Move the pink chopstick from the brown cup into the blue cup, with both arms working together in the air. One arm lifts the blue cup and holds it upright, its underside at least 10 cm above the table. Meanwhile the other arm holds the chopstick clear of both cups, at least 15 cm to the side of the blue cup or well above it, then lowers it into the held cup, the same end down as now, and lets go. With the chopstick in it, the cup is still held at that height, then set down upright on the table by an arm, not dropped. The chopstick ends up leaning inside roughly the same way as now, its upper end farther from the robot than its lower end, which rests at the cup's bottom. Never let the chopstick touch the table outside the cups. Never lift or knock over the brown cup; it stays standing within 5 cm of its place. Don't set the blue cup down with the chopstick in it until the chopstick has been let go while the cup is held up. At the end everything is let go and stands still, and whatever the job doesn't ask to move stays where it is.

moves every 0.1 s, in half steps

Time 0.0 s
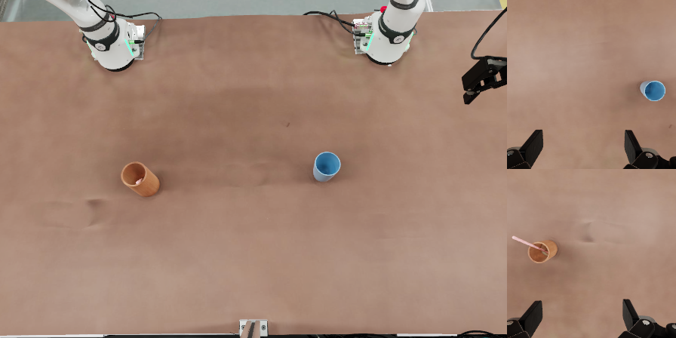C570 R355637325496600502401497489089e356589438 L605634327505600497400505508089e617588445

R508508498500498500460 L494516502504492504500
R516516496500496500460 L486534504508484508500
R528530494502492500460 L476558506514474514500
R540540490502488500470 L466576508520466520500
R550552488502484500487 L464586508522460524500
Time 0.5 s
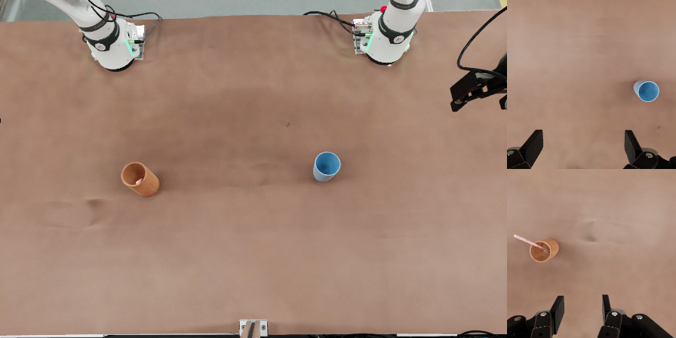C570 R359641324496600504401497486043e356590438 L602642328499600504400499495089e617589443

R556560486500482500493 L464590508524458524500
R560564486500480500500 L464590506522456524500
R560564488500480500500 L462590506522456524500
R558564488502480500500 L462588504520454526500
R558562488502480500500 L462588506520454526500
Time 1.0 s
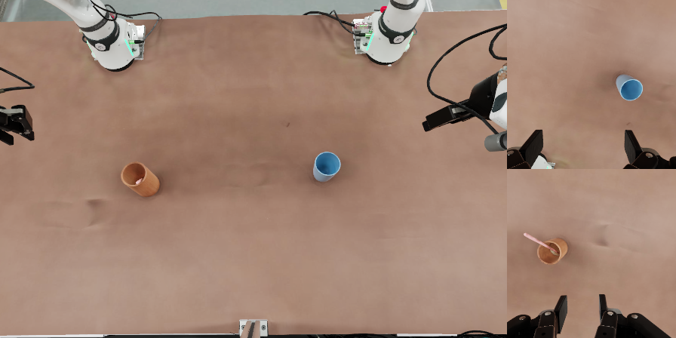C570 R370652322496600505403498476040e358590435 L594659330483597517406489468089e617591437

R556562486500480500500 L462586506520454526500
R558562486500480500500 L462586508522454524500
R556562486500480500500 L462586506522454524500
R556562486502480502500 L462586506522454524500
R556562486500478502500 L462588504522454524500
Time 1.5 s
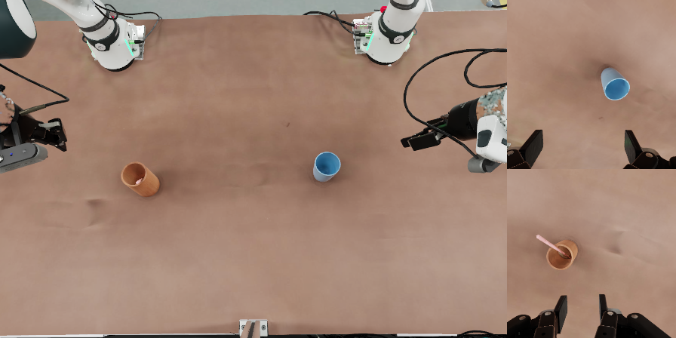C570 R381664319497600507406499466040e360592431 L587677332463590524421483441089e618592433

R556562484500478502500 L462586506522452524500
R554562484500478502500 L462586506522452524500
R554562484500480502500 L462586506522452524500
R552562484500480504500 L464586506522454522500
R552562482500478504500 L464584506522454522500
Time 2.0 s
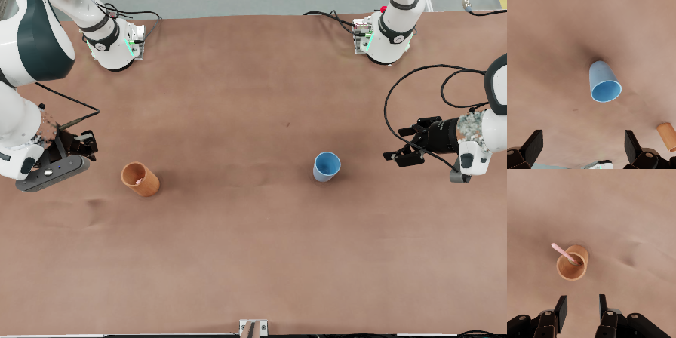C570 R392676317496600508410500455040e363595426 L580694333444580524443484420089e619594428

R554562482500478504500 L464584504522452522500
R554560482500478502500 L464584504522452522500
R554560480500480502500 L466586504522452522500
R552554478500480502500 L468580504522456522500
R538538480500484502500 L478558502516466516500
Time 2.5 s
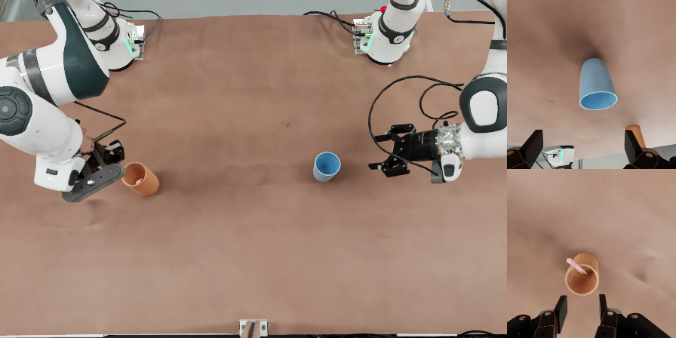C570 R403688316495599509416501446040e366598420 L573711335429568517469491406089e620597423

R530528480498486502500 L480548500514470514500
R524518478498488502500 L482538496512472512500
R522514480498490502500 L482534496510474512500
R520510480498490502500 L486530498510478510500
R516506482498492502500 L490522498506484508500
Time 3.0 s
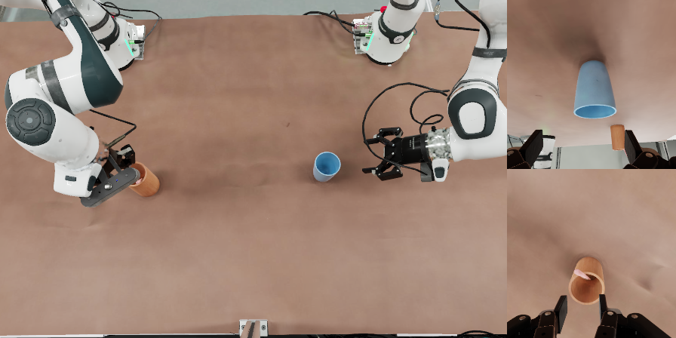C570 R407692315495599510418501442040e368600417 L570719335422562512483497402089e620599419

R514506482496492502500 L490516496504486506500
R512506482496492502500 L492514494504486506500
R512506484496492502500 L490514496504486506500
R512506484498492502500 L492516498504486506500
R514506484498494502500 L492516498504486506500
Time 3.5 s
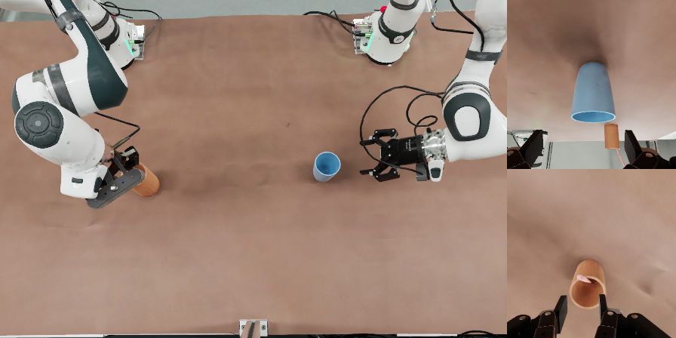C570 R408694315494599510420501440040e368601416 L568722336420559509489500401089e620600417

R514506484498494500500 L492516498502486506500
R510502484498494502500 L494510496502490504500
R508500486498494502500 L496504496500492502500
R506498486 L498500494498494502500
R504496486 L500498494498494502500
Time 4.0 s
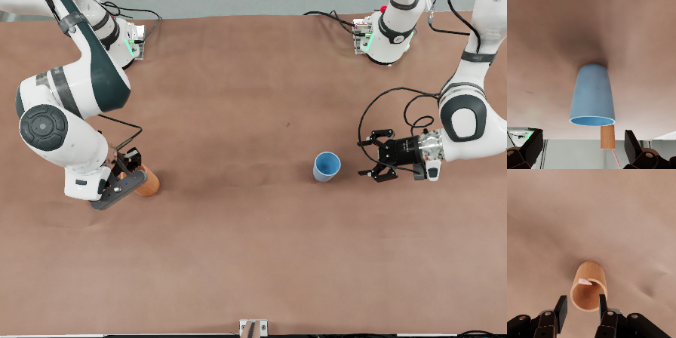C570 R409695314494599510420501440040e369602415 L567724336419558508492501400089e620601416

R504496488 L500498496
R504496490 L500498496
R504498494
hold
hold
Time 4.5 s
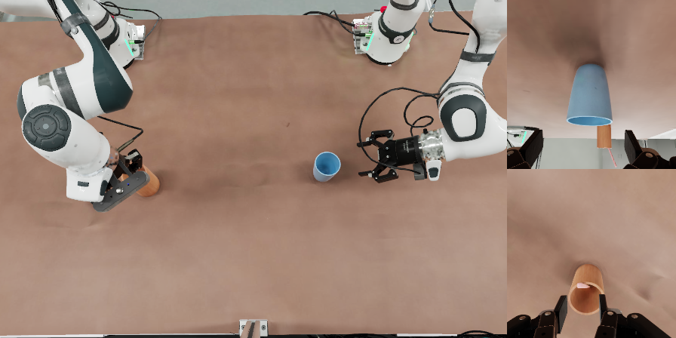C570 R410695312493599508421500438040e369603414 L567724335418557505494501400089e620601416

hold
R498500504 L500496502
R498498504 L500496502
R498498504 L500496502
R498498504 L500496502
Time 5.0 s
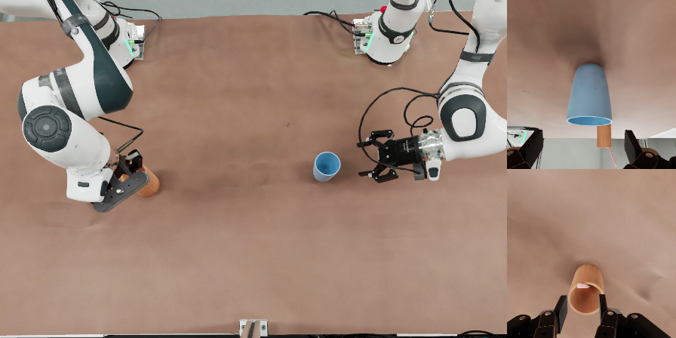C570 R410695312493599509422500438040e369603414 L567724335418557505494501400089e620601416

L500496502
L500496502
L500496502
hold
hold
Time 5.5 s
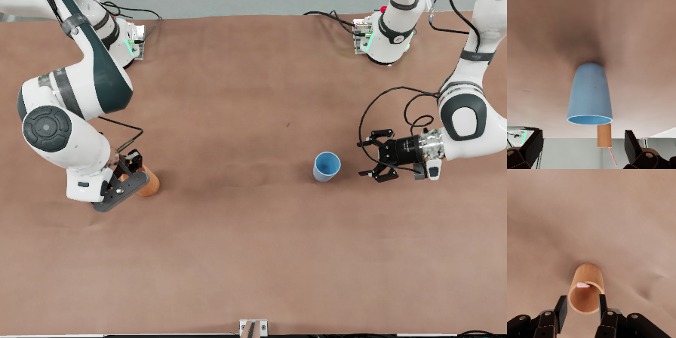C570 R410695313493599509421500438040e369603414 L567723335418557505494500400089e620600417

hold
hold
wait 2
R504520504500496500500 L478514496
R508540506500490500500 L456528496
R508566508500490500500 L434544496
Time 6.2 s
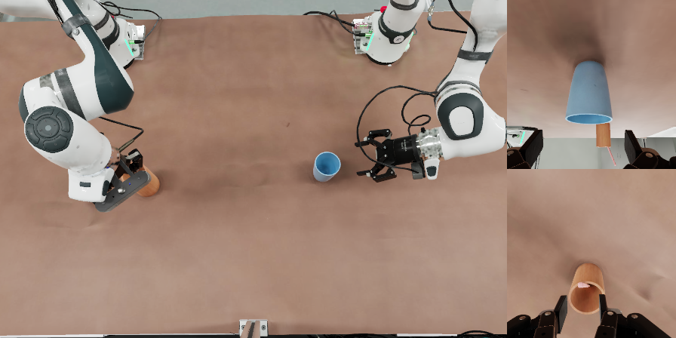C570 R410696313493599510423501436040e369603414 L565724335418557504495500400089e620600417

R506582508498492498500 L422556496
R504572504496494498500 L438554496
R500564504 L446554494
R498550502 L454550490
R498542502 L456544486
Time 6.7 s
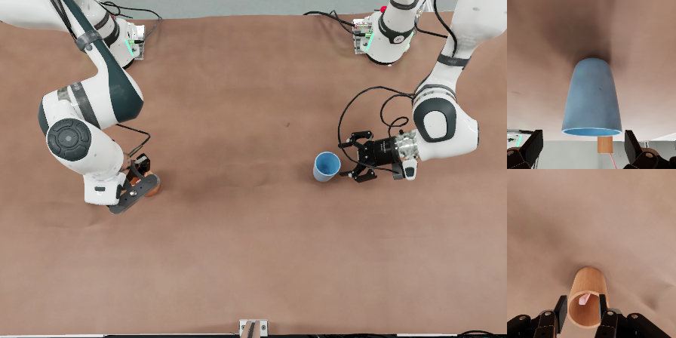C570 R411707314493599510425501434040e370604412 L554731337418558504495501400089e617603414

R498536500 L460538484
R498528500 L462536482
R498520498 L466532482
R498516498 L470530480
R498514498 L472530482
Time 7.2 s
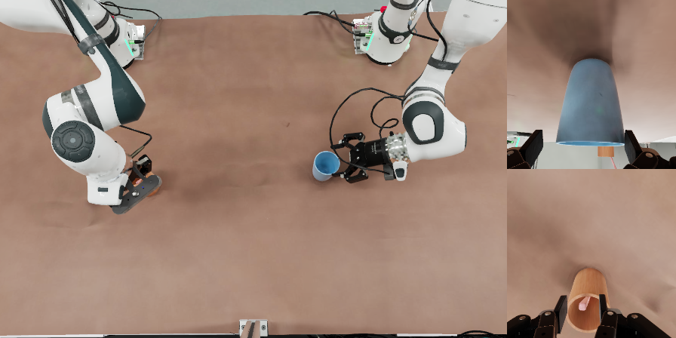C570 R411709315493599510425501434040e370605412 L550734338418558505495501400089e615604411

R498514498 L472530482
R498514498 L472530482
R496512500 L472528482
R494506500 L476524482
R494500500 L480522480
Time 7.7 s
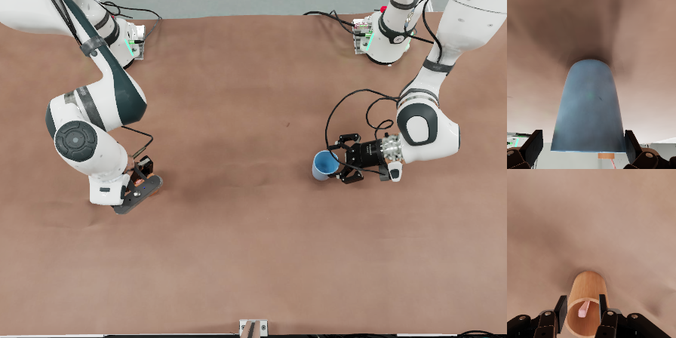C570 R411711314493599508425500434040e370605412 L547736338419558505495501400089e614606410

R494496500 L484518480
R496494500 L486518480
R498494502 L488518482
R500494502 L488518482
R500494502 L488516484
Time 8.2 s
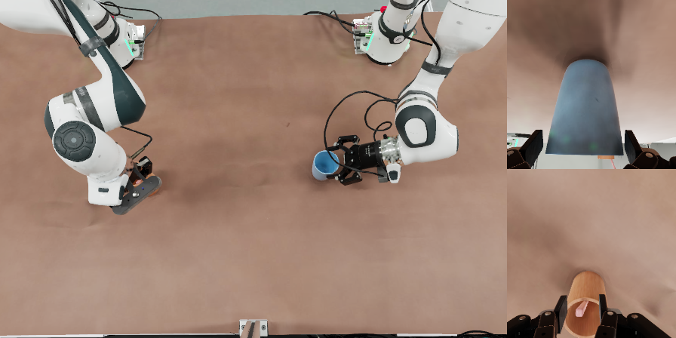C570 R411711314493599508425500434040e370604412 L546737337418558505494501400089e614607409

R500496504 L492514488
R500498504 L498508492
R500500504 L502502496
L504496500
L504494502
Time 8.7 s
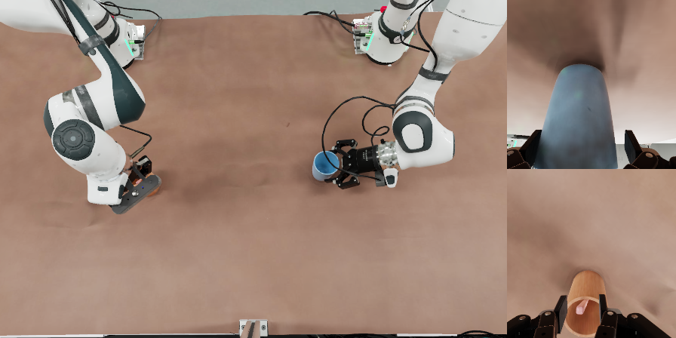C570 R411711314493599508425500434040e369604413 L545739335418557505494501400089e613609406

L502492504
L502492506
L502492506
L502492506
L502492506
L500492506
L500494506
L500496508
L502498508
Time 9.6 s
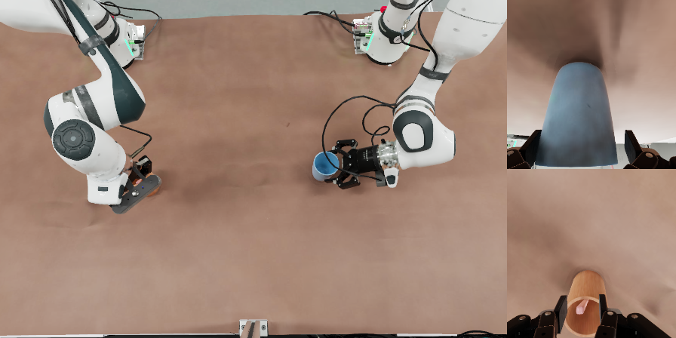C570 R411711314493599508425500434040e369604413 L545738335418558505494500400089e613608407

L502500508
L502500506
L500498504
hold
hold
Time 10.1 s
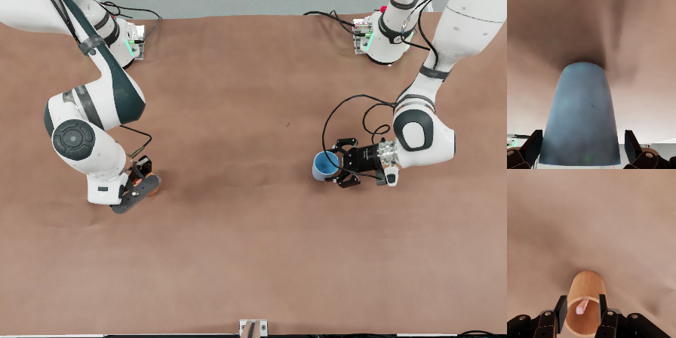C570 R411711314493599508425500434040e369604413 L545738336418557505494500400089e613608407

hold
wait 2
R500500500502500500460 L500500498500500500460
R500500500502500500460 L500500498500500500460
R500500500502500500463 L500500498500500500460
R502500500500502500480 L500502500500500500460
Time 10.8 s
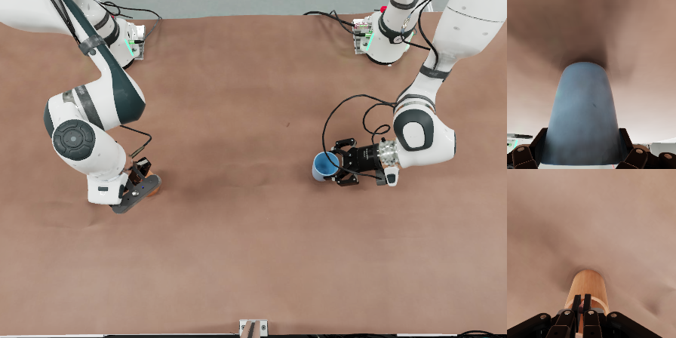C570 R410711315493599508425500434008e369604413 L545738336418557505494500400078e613608407

R502500498500502500492 L500502500500500500460
R502500498500502500492 L500502500500500500460
R502500498500502500492
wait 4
R506476494 L500470498
R508452490 L500440498
R516412482 L488396504
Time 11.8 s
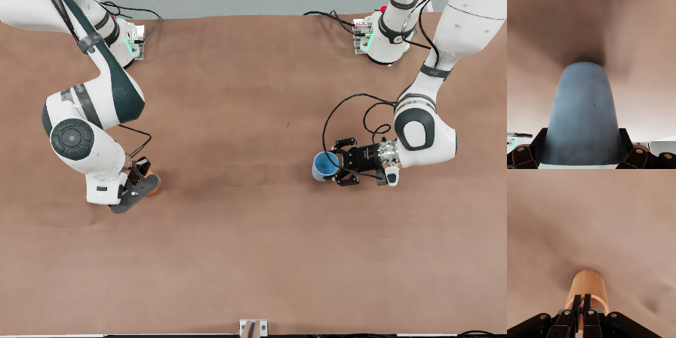C570 R411707314493599508425500434008e370604413 L545735335418557505494500400078e613606409

R520380476 L480362510
R524360474 L454354528
R528352472 L432360544502502494490
R528370476 L418400554502504494490
R526390476 L414438554502504494490
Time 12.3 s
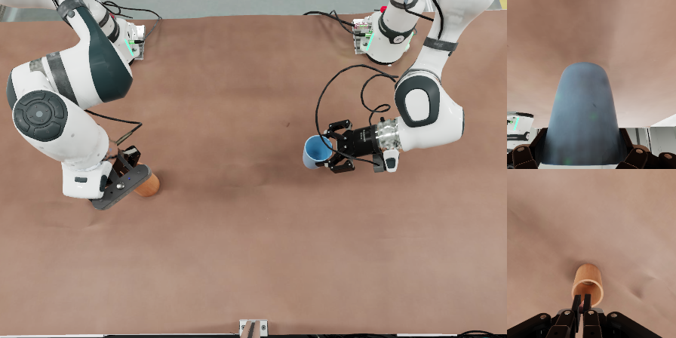C570 R414681311492599508425499434008e371604413 L533710338417555505494499400078e611597423

R526410476 L418468544502502492490
R522446476 L440488526502498494490
R530454478 L436496518502496496490
R538454484500504496492 L430498518502496496490
R546444490500506496492 L420500520500496496490
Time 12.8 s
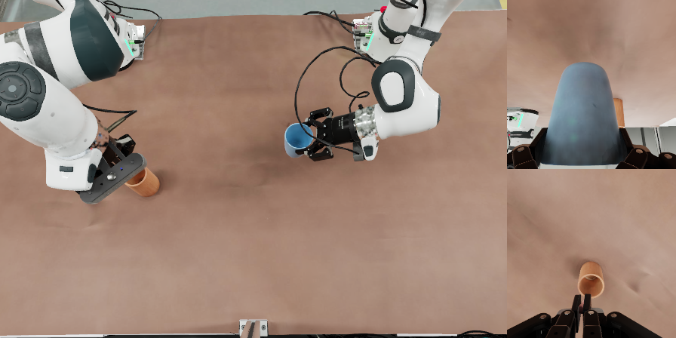C570 R418667310492599508424499435008e373606411 L520707345417556507492500400078e608595428

R540452490500506496492 L430500516500496496490
R548458502498508496492 L426500516500496496490
R556464512496510494492 L422502514500494496490
R566466522496512494492 L412502514
R556474522498510494492 L424502508
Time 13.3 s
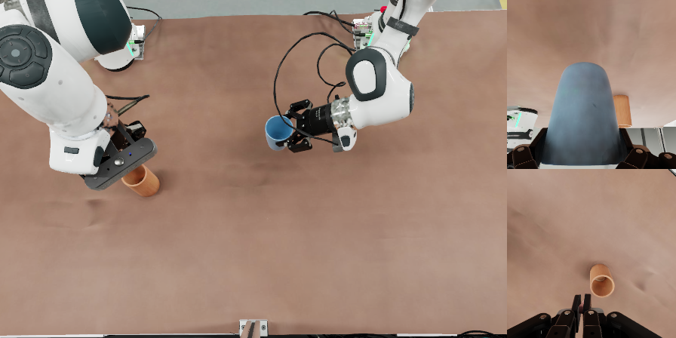C570 R427657313493600506421498438008e377607411 L506706352418557506492500400078e604595429

R558474530498512494492 L418502508
R558472536498512494492 L412502504
R564470544498514494492 L402504504
R552474538498512496492 L414504498
R554474540498512496492 L410506498
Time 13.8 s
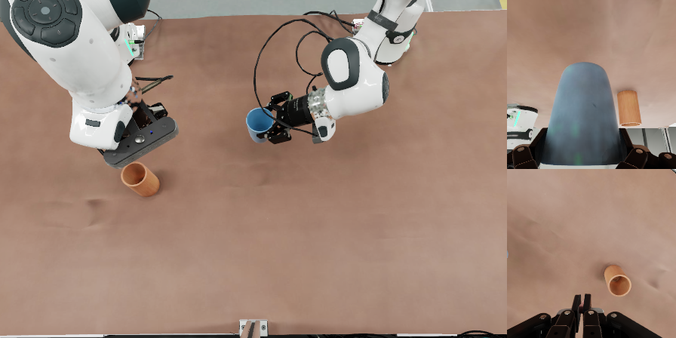C570 R438652320495600504417498444008e380606414 L493706358419558506492499400078e600596429

R558474542496512494492 L406506498
R564474546496514494492 L396504502
R554480538498512494492 L408504498
R556484542498512494492 L404504500
R560486544498514494492 L402504500
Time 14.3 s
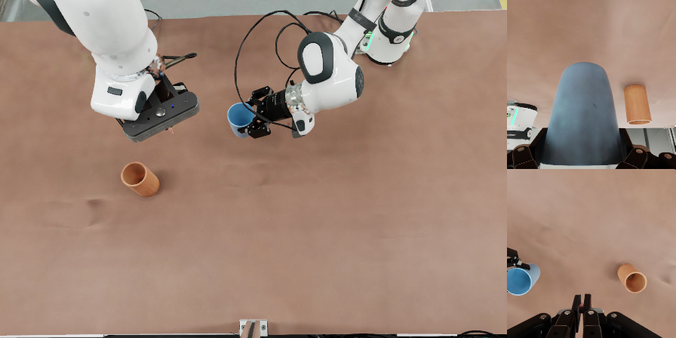C570 R449647328497600502413498450008e383605417 L479706362419558506492499400078e595598427

R566486550496514494492 L394502502
R554490540496512494492 L410502498
R558494540496512494492 L418502494502496502490
R554500538496512494492 L432502490502494502490
R554504536496512494492 L440502486502494502490
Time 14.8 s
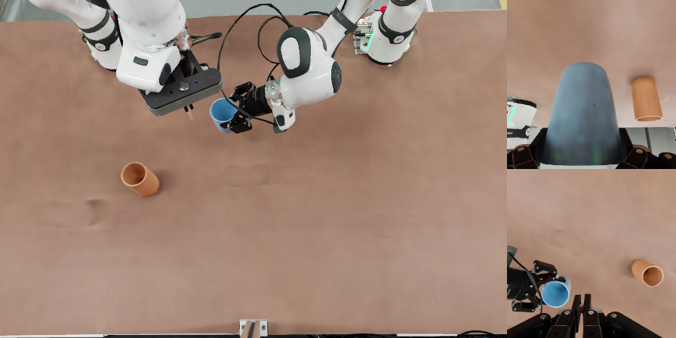C570 R460645337499600500410499457008e385604420 L467707366419558507491500400078e590601425

R552508532494510494492 L444502486502494502490
R540508524496508496492 L450502486
R530508518496508496492 L460502484
R524508514496508496492 L470502480
R520508510496506496492 L476500480
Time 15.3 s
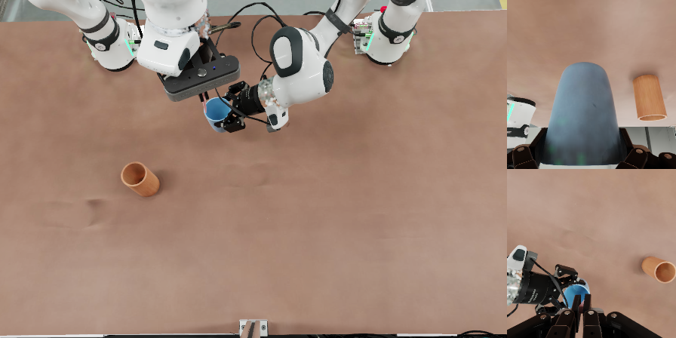C570 R468644342500600499408499461008e387604422 L463707367419558507492500400078e588603424

R518508508496506496492 L478500480
R518508508496504496492 L478500480
R516508508494504496492 L478500480
R516508508494504496492 L480500482
R514508508496504498492 L484502488
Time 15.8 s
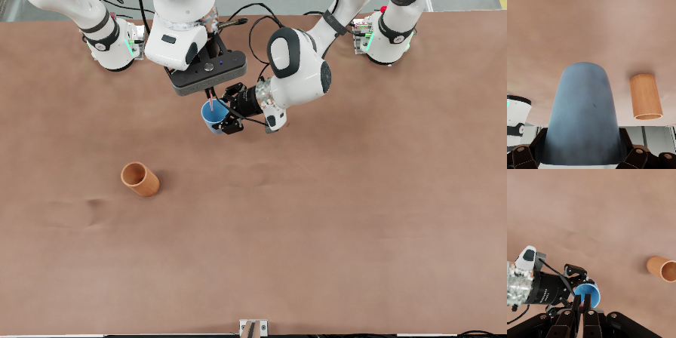C570 R471645344501600499407500463008e388603423 L461707365418557505494500400078e587604423

R508508504 L492502494
R504508500
R500508496
R500508496 L504498502
R500508496 L504498502
R500508496 L504498502
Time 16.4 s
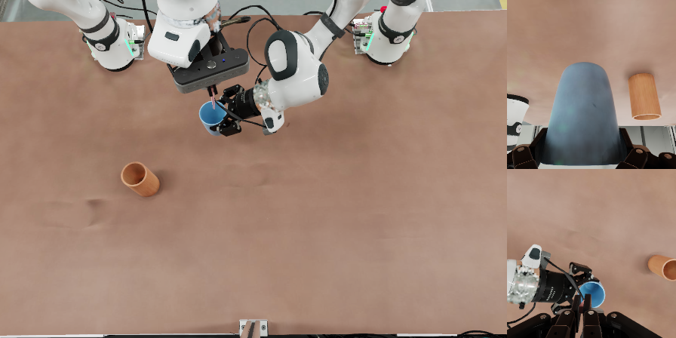C570 R472645345501600498407500463008e388603424 L460707364418557505494501400078e586605422

R498506496 L504498502
R496504496 L504498502
R494502496 L504498502
R494498496 L504498502
R496498498 L504498502
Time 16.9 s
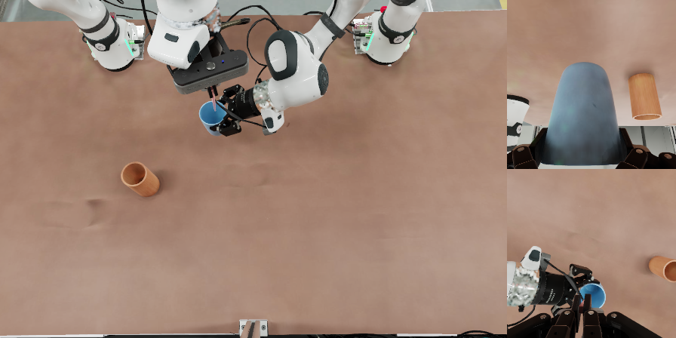C570 R472646344501600498407500464008e387602424 L460707364418557505494500400078e586605422

L504498502
L504498502
L504498502
L504498502
L504498502
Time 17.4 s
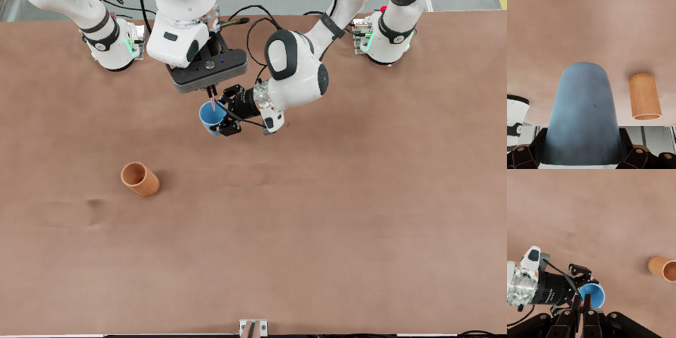C570 R471645344501600497407500464008e386602425 L460707364418557505494500400078e586605422

L504498502
L504500502
L504500502
L504502504
L504502504
L504502504
hold
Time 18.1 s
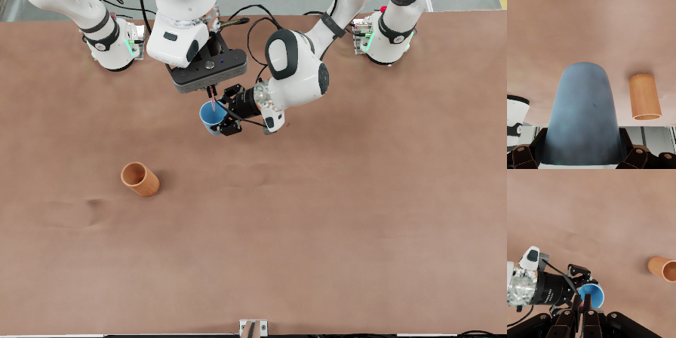C570 R471645344501600497407500464008e386602425 L460707364418558505494500400078e587605422

hold
hold
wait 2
R502522498
R500544496
R496572500
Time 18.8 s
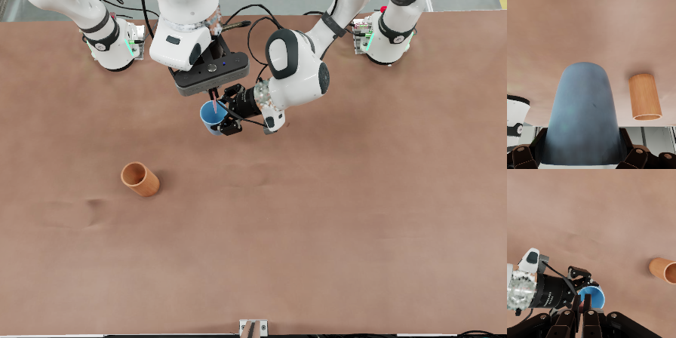C570 R473648344502600497407500463008e386602425 L461707365418558505494500400078e587605422

R490588506
R480592518
R474584530
R472552532
R472540534
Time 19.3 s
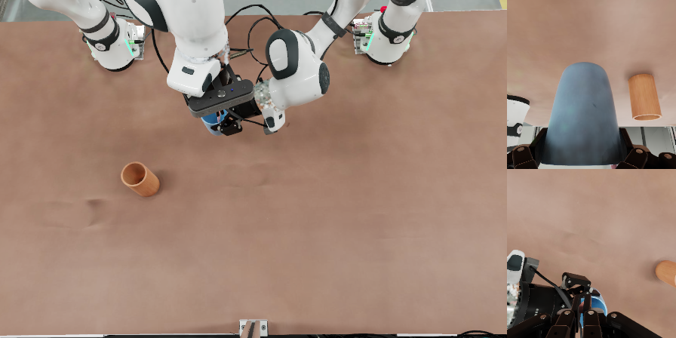C570 R473665344500600497407499463008e384600426 L461707364418558505494500400078e587605422

R472532534
R476532532
R478530530504504496492
R480526528504504496492
R484520526504504496492
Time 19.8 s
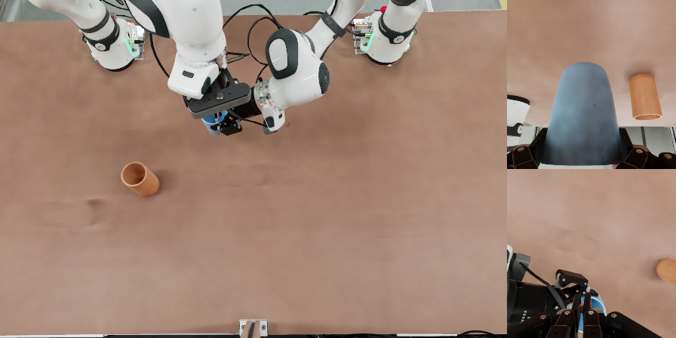C570 R470672347499600496407498463008e382598429 L461707365418558505494500400078e587605422

R486516524504502496492
R488512524504502494492
R488510522504502494492
R488510522504504494492
R488506522506504494492
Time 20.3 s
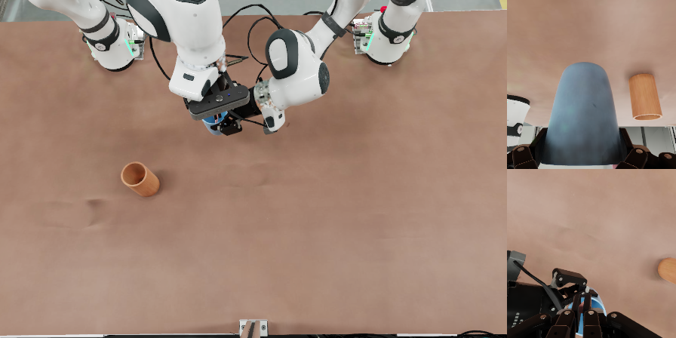C570 R470676348499600495407498463008e381597430 L461707365418558505494500400078e587605422

R490502520506504494492
R492496518506502496492
R492494518504502494492
R494492516504502494492
R494492516504502494492
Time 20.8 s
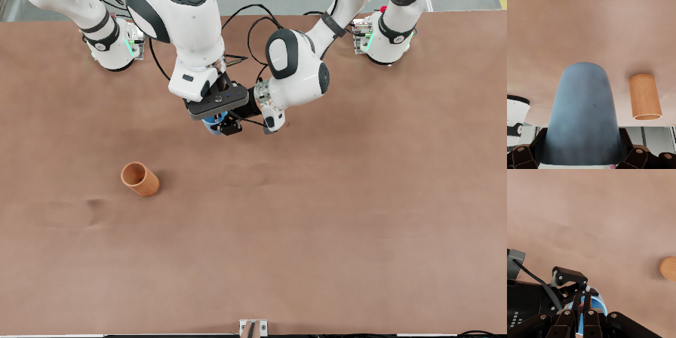C570 R470676349500600496407499463008e381597431 L461707365418558505494500400078e587605422

R492492514
R494494510
R496498506
hold
hold
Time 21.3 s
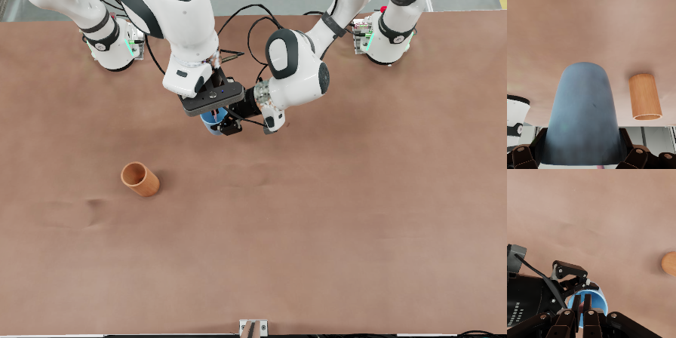C570 R468675351502600497407501464008e379595433 L461707365418558505494500400078e587605422

R504504496
R504502496
R504500496
R504500496
R504500496
R504500496
R504500496
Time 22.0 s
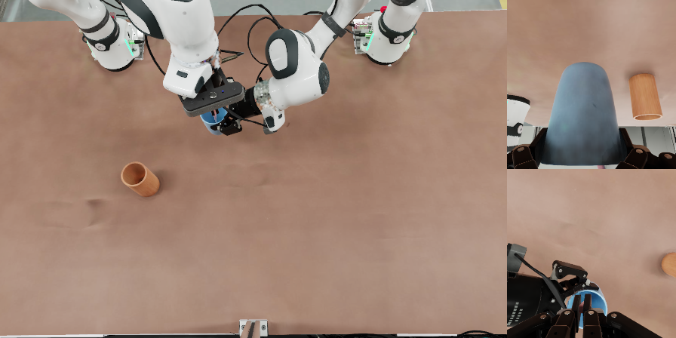C570 R468675351502600497407501464008e379595433 L461707365418558505494500400078e587605422

R504500496502500500532
R504500496502500500532
R504500496502500500532
R504500496500500502519
R504500498500500502506
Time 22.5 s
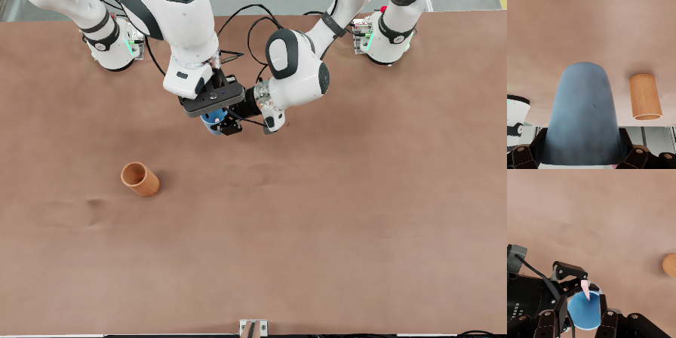C570 R469675350502600497407501464040e379595432 L461707365418558505494500400078e587605422

hold
hold
hold
R496498504
R496498502
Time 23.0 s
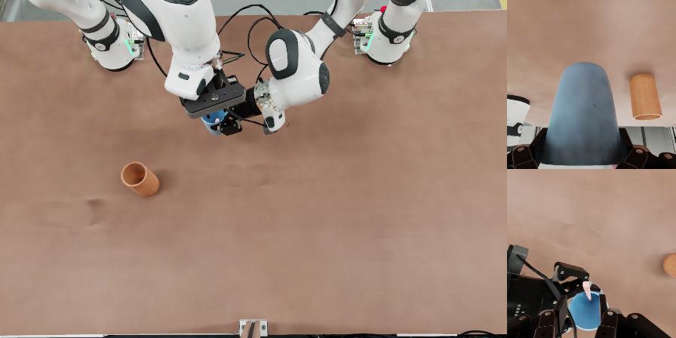C570 R469675350502600498407501463040e380596432 L461707365418558505494500400078e587605422

R496500502
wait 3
R496500498
R496500498
R496500498
hold
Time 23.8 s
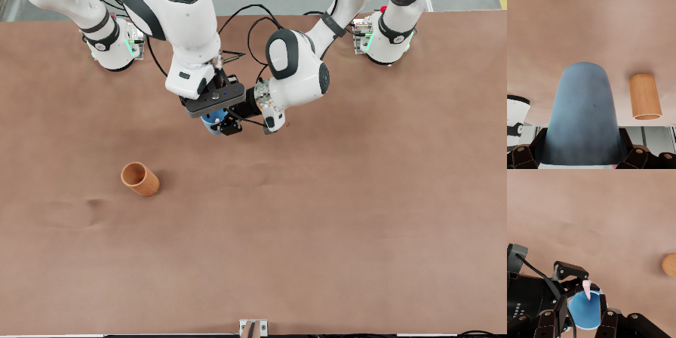C570 R469675350501600498407500463040e380596432 L461707365418557505494500400078e587605422

hold
hold
R498472500
R498446502
R476426500
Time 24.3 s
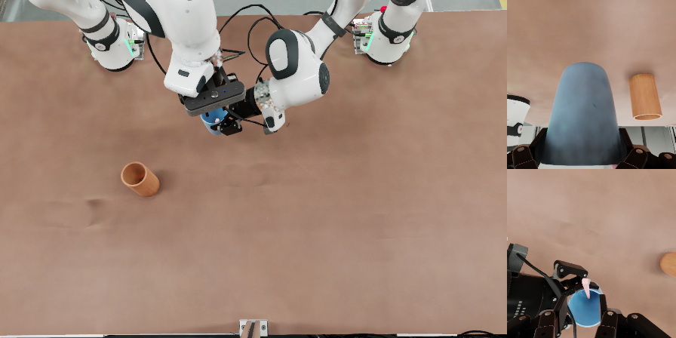C570 R468672350501600498407500464040e380596432 L461707365418557505494500400078e587605422

R456416500
R444424502
R424440502 L500518500
R412458504 L500534500
R402474506504496496500 L500552500
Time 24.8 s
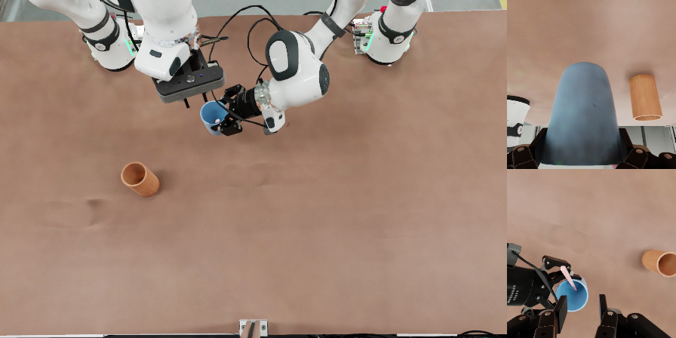C570 R458660348499600495406497465040e376593436 L461709365418557505494500400078e586605421

R422490512506496494500 L498546498
R432496518506496494500 L498562496
R442496522504496494500 L496574492
R446496522504496492500 L494584490
R460496522504496492500 L492568488
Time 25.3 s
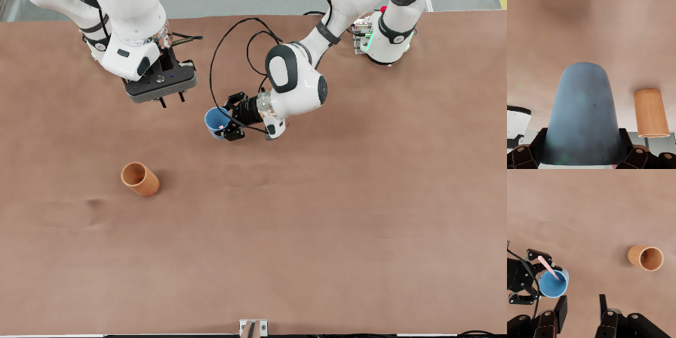C570 R446658348498600496406497465040e371590441 L462721366418557507493501400078e584610417

R474498520504496492500 L490564486
R488500518504496492500 L490554484
R496504518504496492500 L490550484
R498504516504496492500 L492546486
R498504516504496492500 L494542486
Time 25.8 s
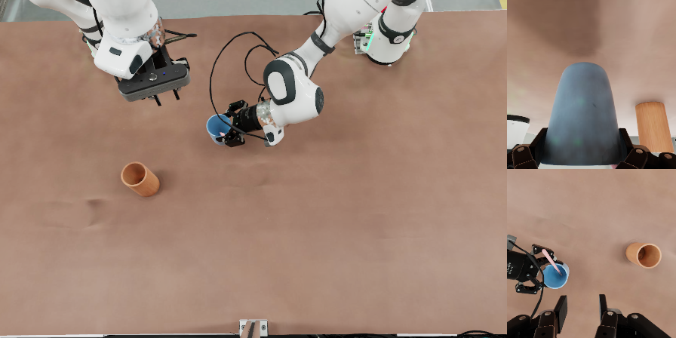C570 R444658349499600497406498465040e370589443 L461730366418556507492501400078e582615412

R498502512502498492500 L494536488
R498500506 L494524488
L494520488
L496520488
R504500498 L496522490
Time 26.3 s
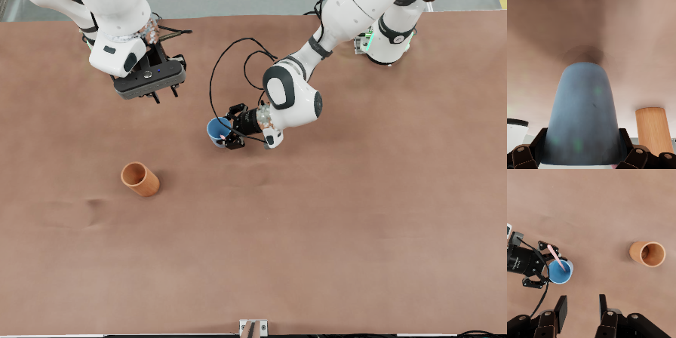C570 R443658350502600498407501464040e368589446 L461734366418556507492501400078e581618410

R504502498 L496526490
R504502496 L496524490
R504500498 L496520490
R504500498 L496514490
R504500498 L496510490
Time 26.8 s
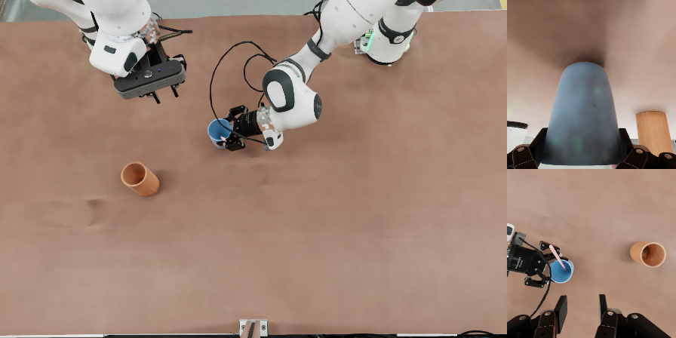C570 R443658350502600497407501464040e368589446 L461737366418556507493501400078e580619409

R504500498 L496508490
R502500496 L496508490
R502500496 L496506494
R502500496 L494506498
R502500496 L494504502
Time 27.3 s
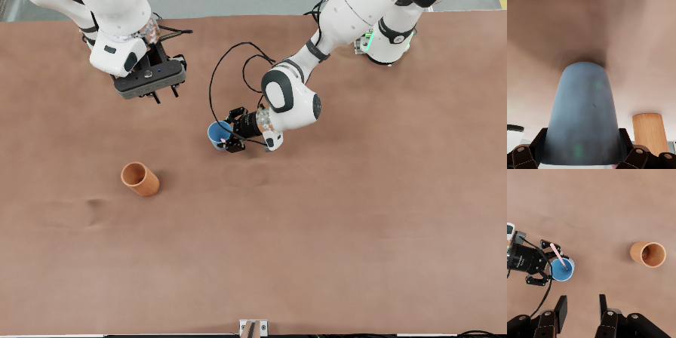C570 R443658350502600497407501464040e368589446 L461738364418557505494500400078e580620409

R502500496 L496500502
R504500496
R504500498
R504500498
R502500496
R502498496
L502498502500500500514
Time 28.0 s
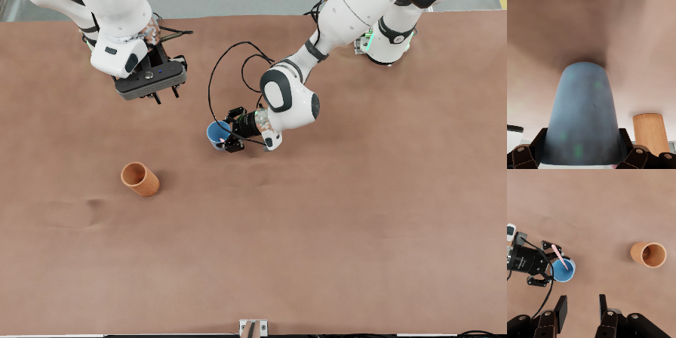C570 R443658350502600498407501464040e368589445 L460738364418558505494500400078e579620409

L502498502500500500512
L502498502500500500512
L502498500500500500508
hold
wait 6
L522486500
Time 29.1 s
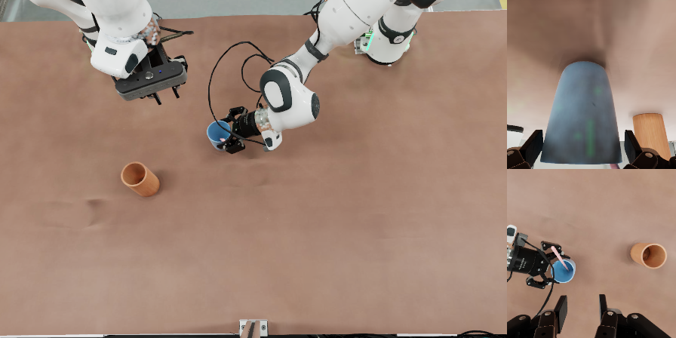C570 R444658350502600498407501464040e368589445 L460738364418558505494500400089e580620409

L542472498
L574448498
L604428504
L608424514
L604428522504506500500
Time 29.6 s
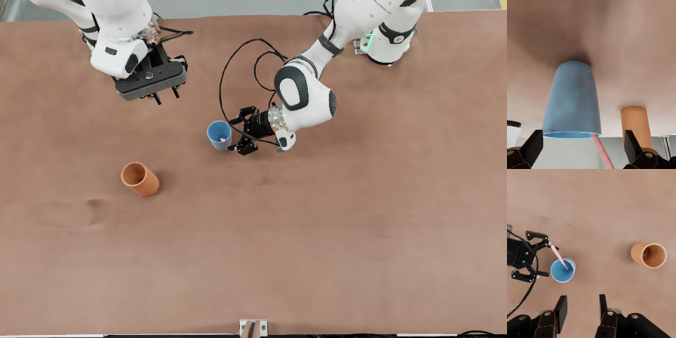C570 R444658350502600498407501464040e368589445 L471729359418557502497498400089e586613412

L574452530504506500500
L546474534506506498500
L524492534506508498500
L510498530506506498500
L506500524506506498500
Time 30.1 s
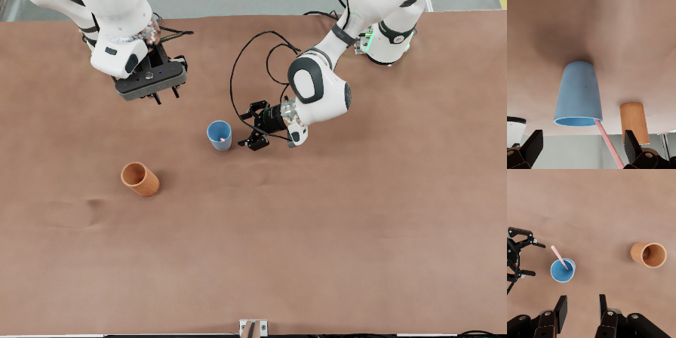C570 R444658350502600498407501464040e368589445 L478725361418557502496498400089e591607416

L506498522506506500500
L506498518504506500500
L508496510
L508496504
L506496500
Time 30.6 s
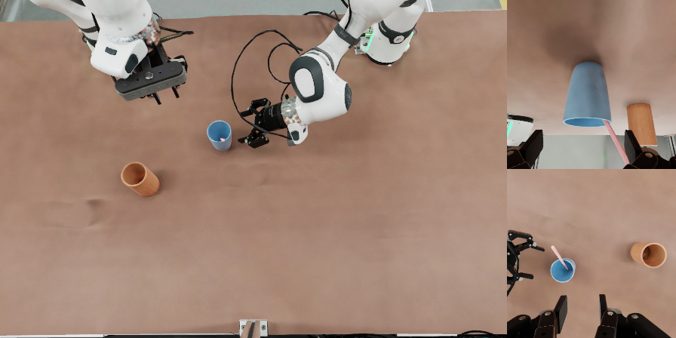C570 R444658350502600498407501464040e368589445 L479725364418557506493500400089e591606417

L504498498
hold
hold
hold
hold
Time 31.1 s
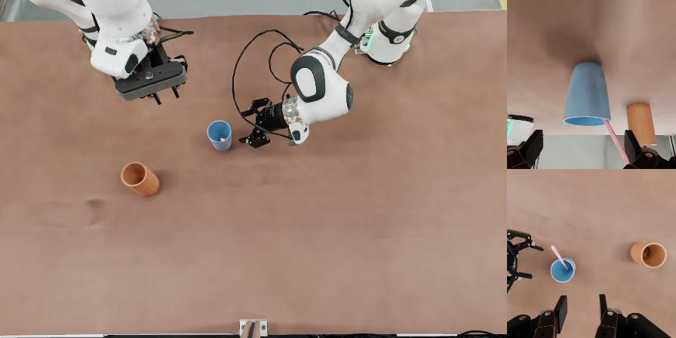C570 R444658350502600498407501464040e368589445 L479724363418557506494500400089e592606417

hold
hold
hold
hold
hold
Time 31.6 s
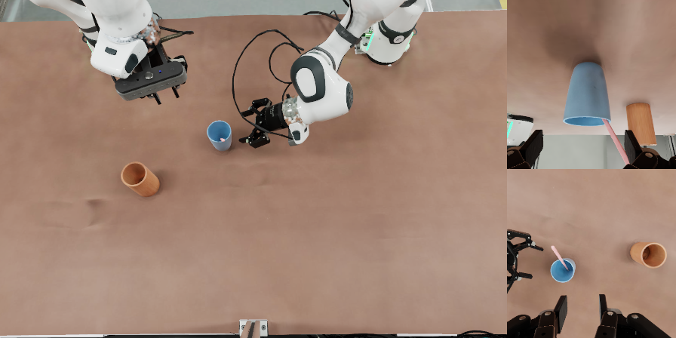C570 R444658350502600498407501464040e368589445 L479724363418557506494500400089e592606417

hold
hold
hold
hold
hold
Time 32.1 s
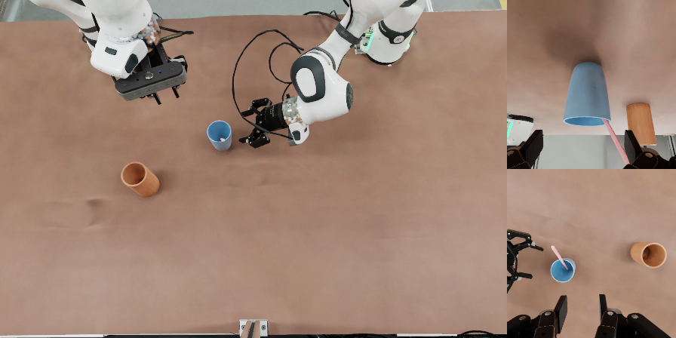C570 R444658350502600498407501464040e368589445 L479724363418557506494500400089e592606417

done
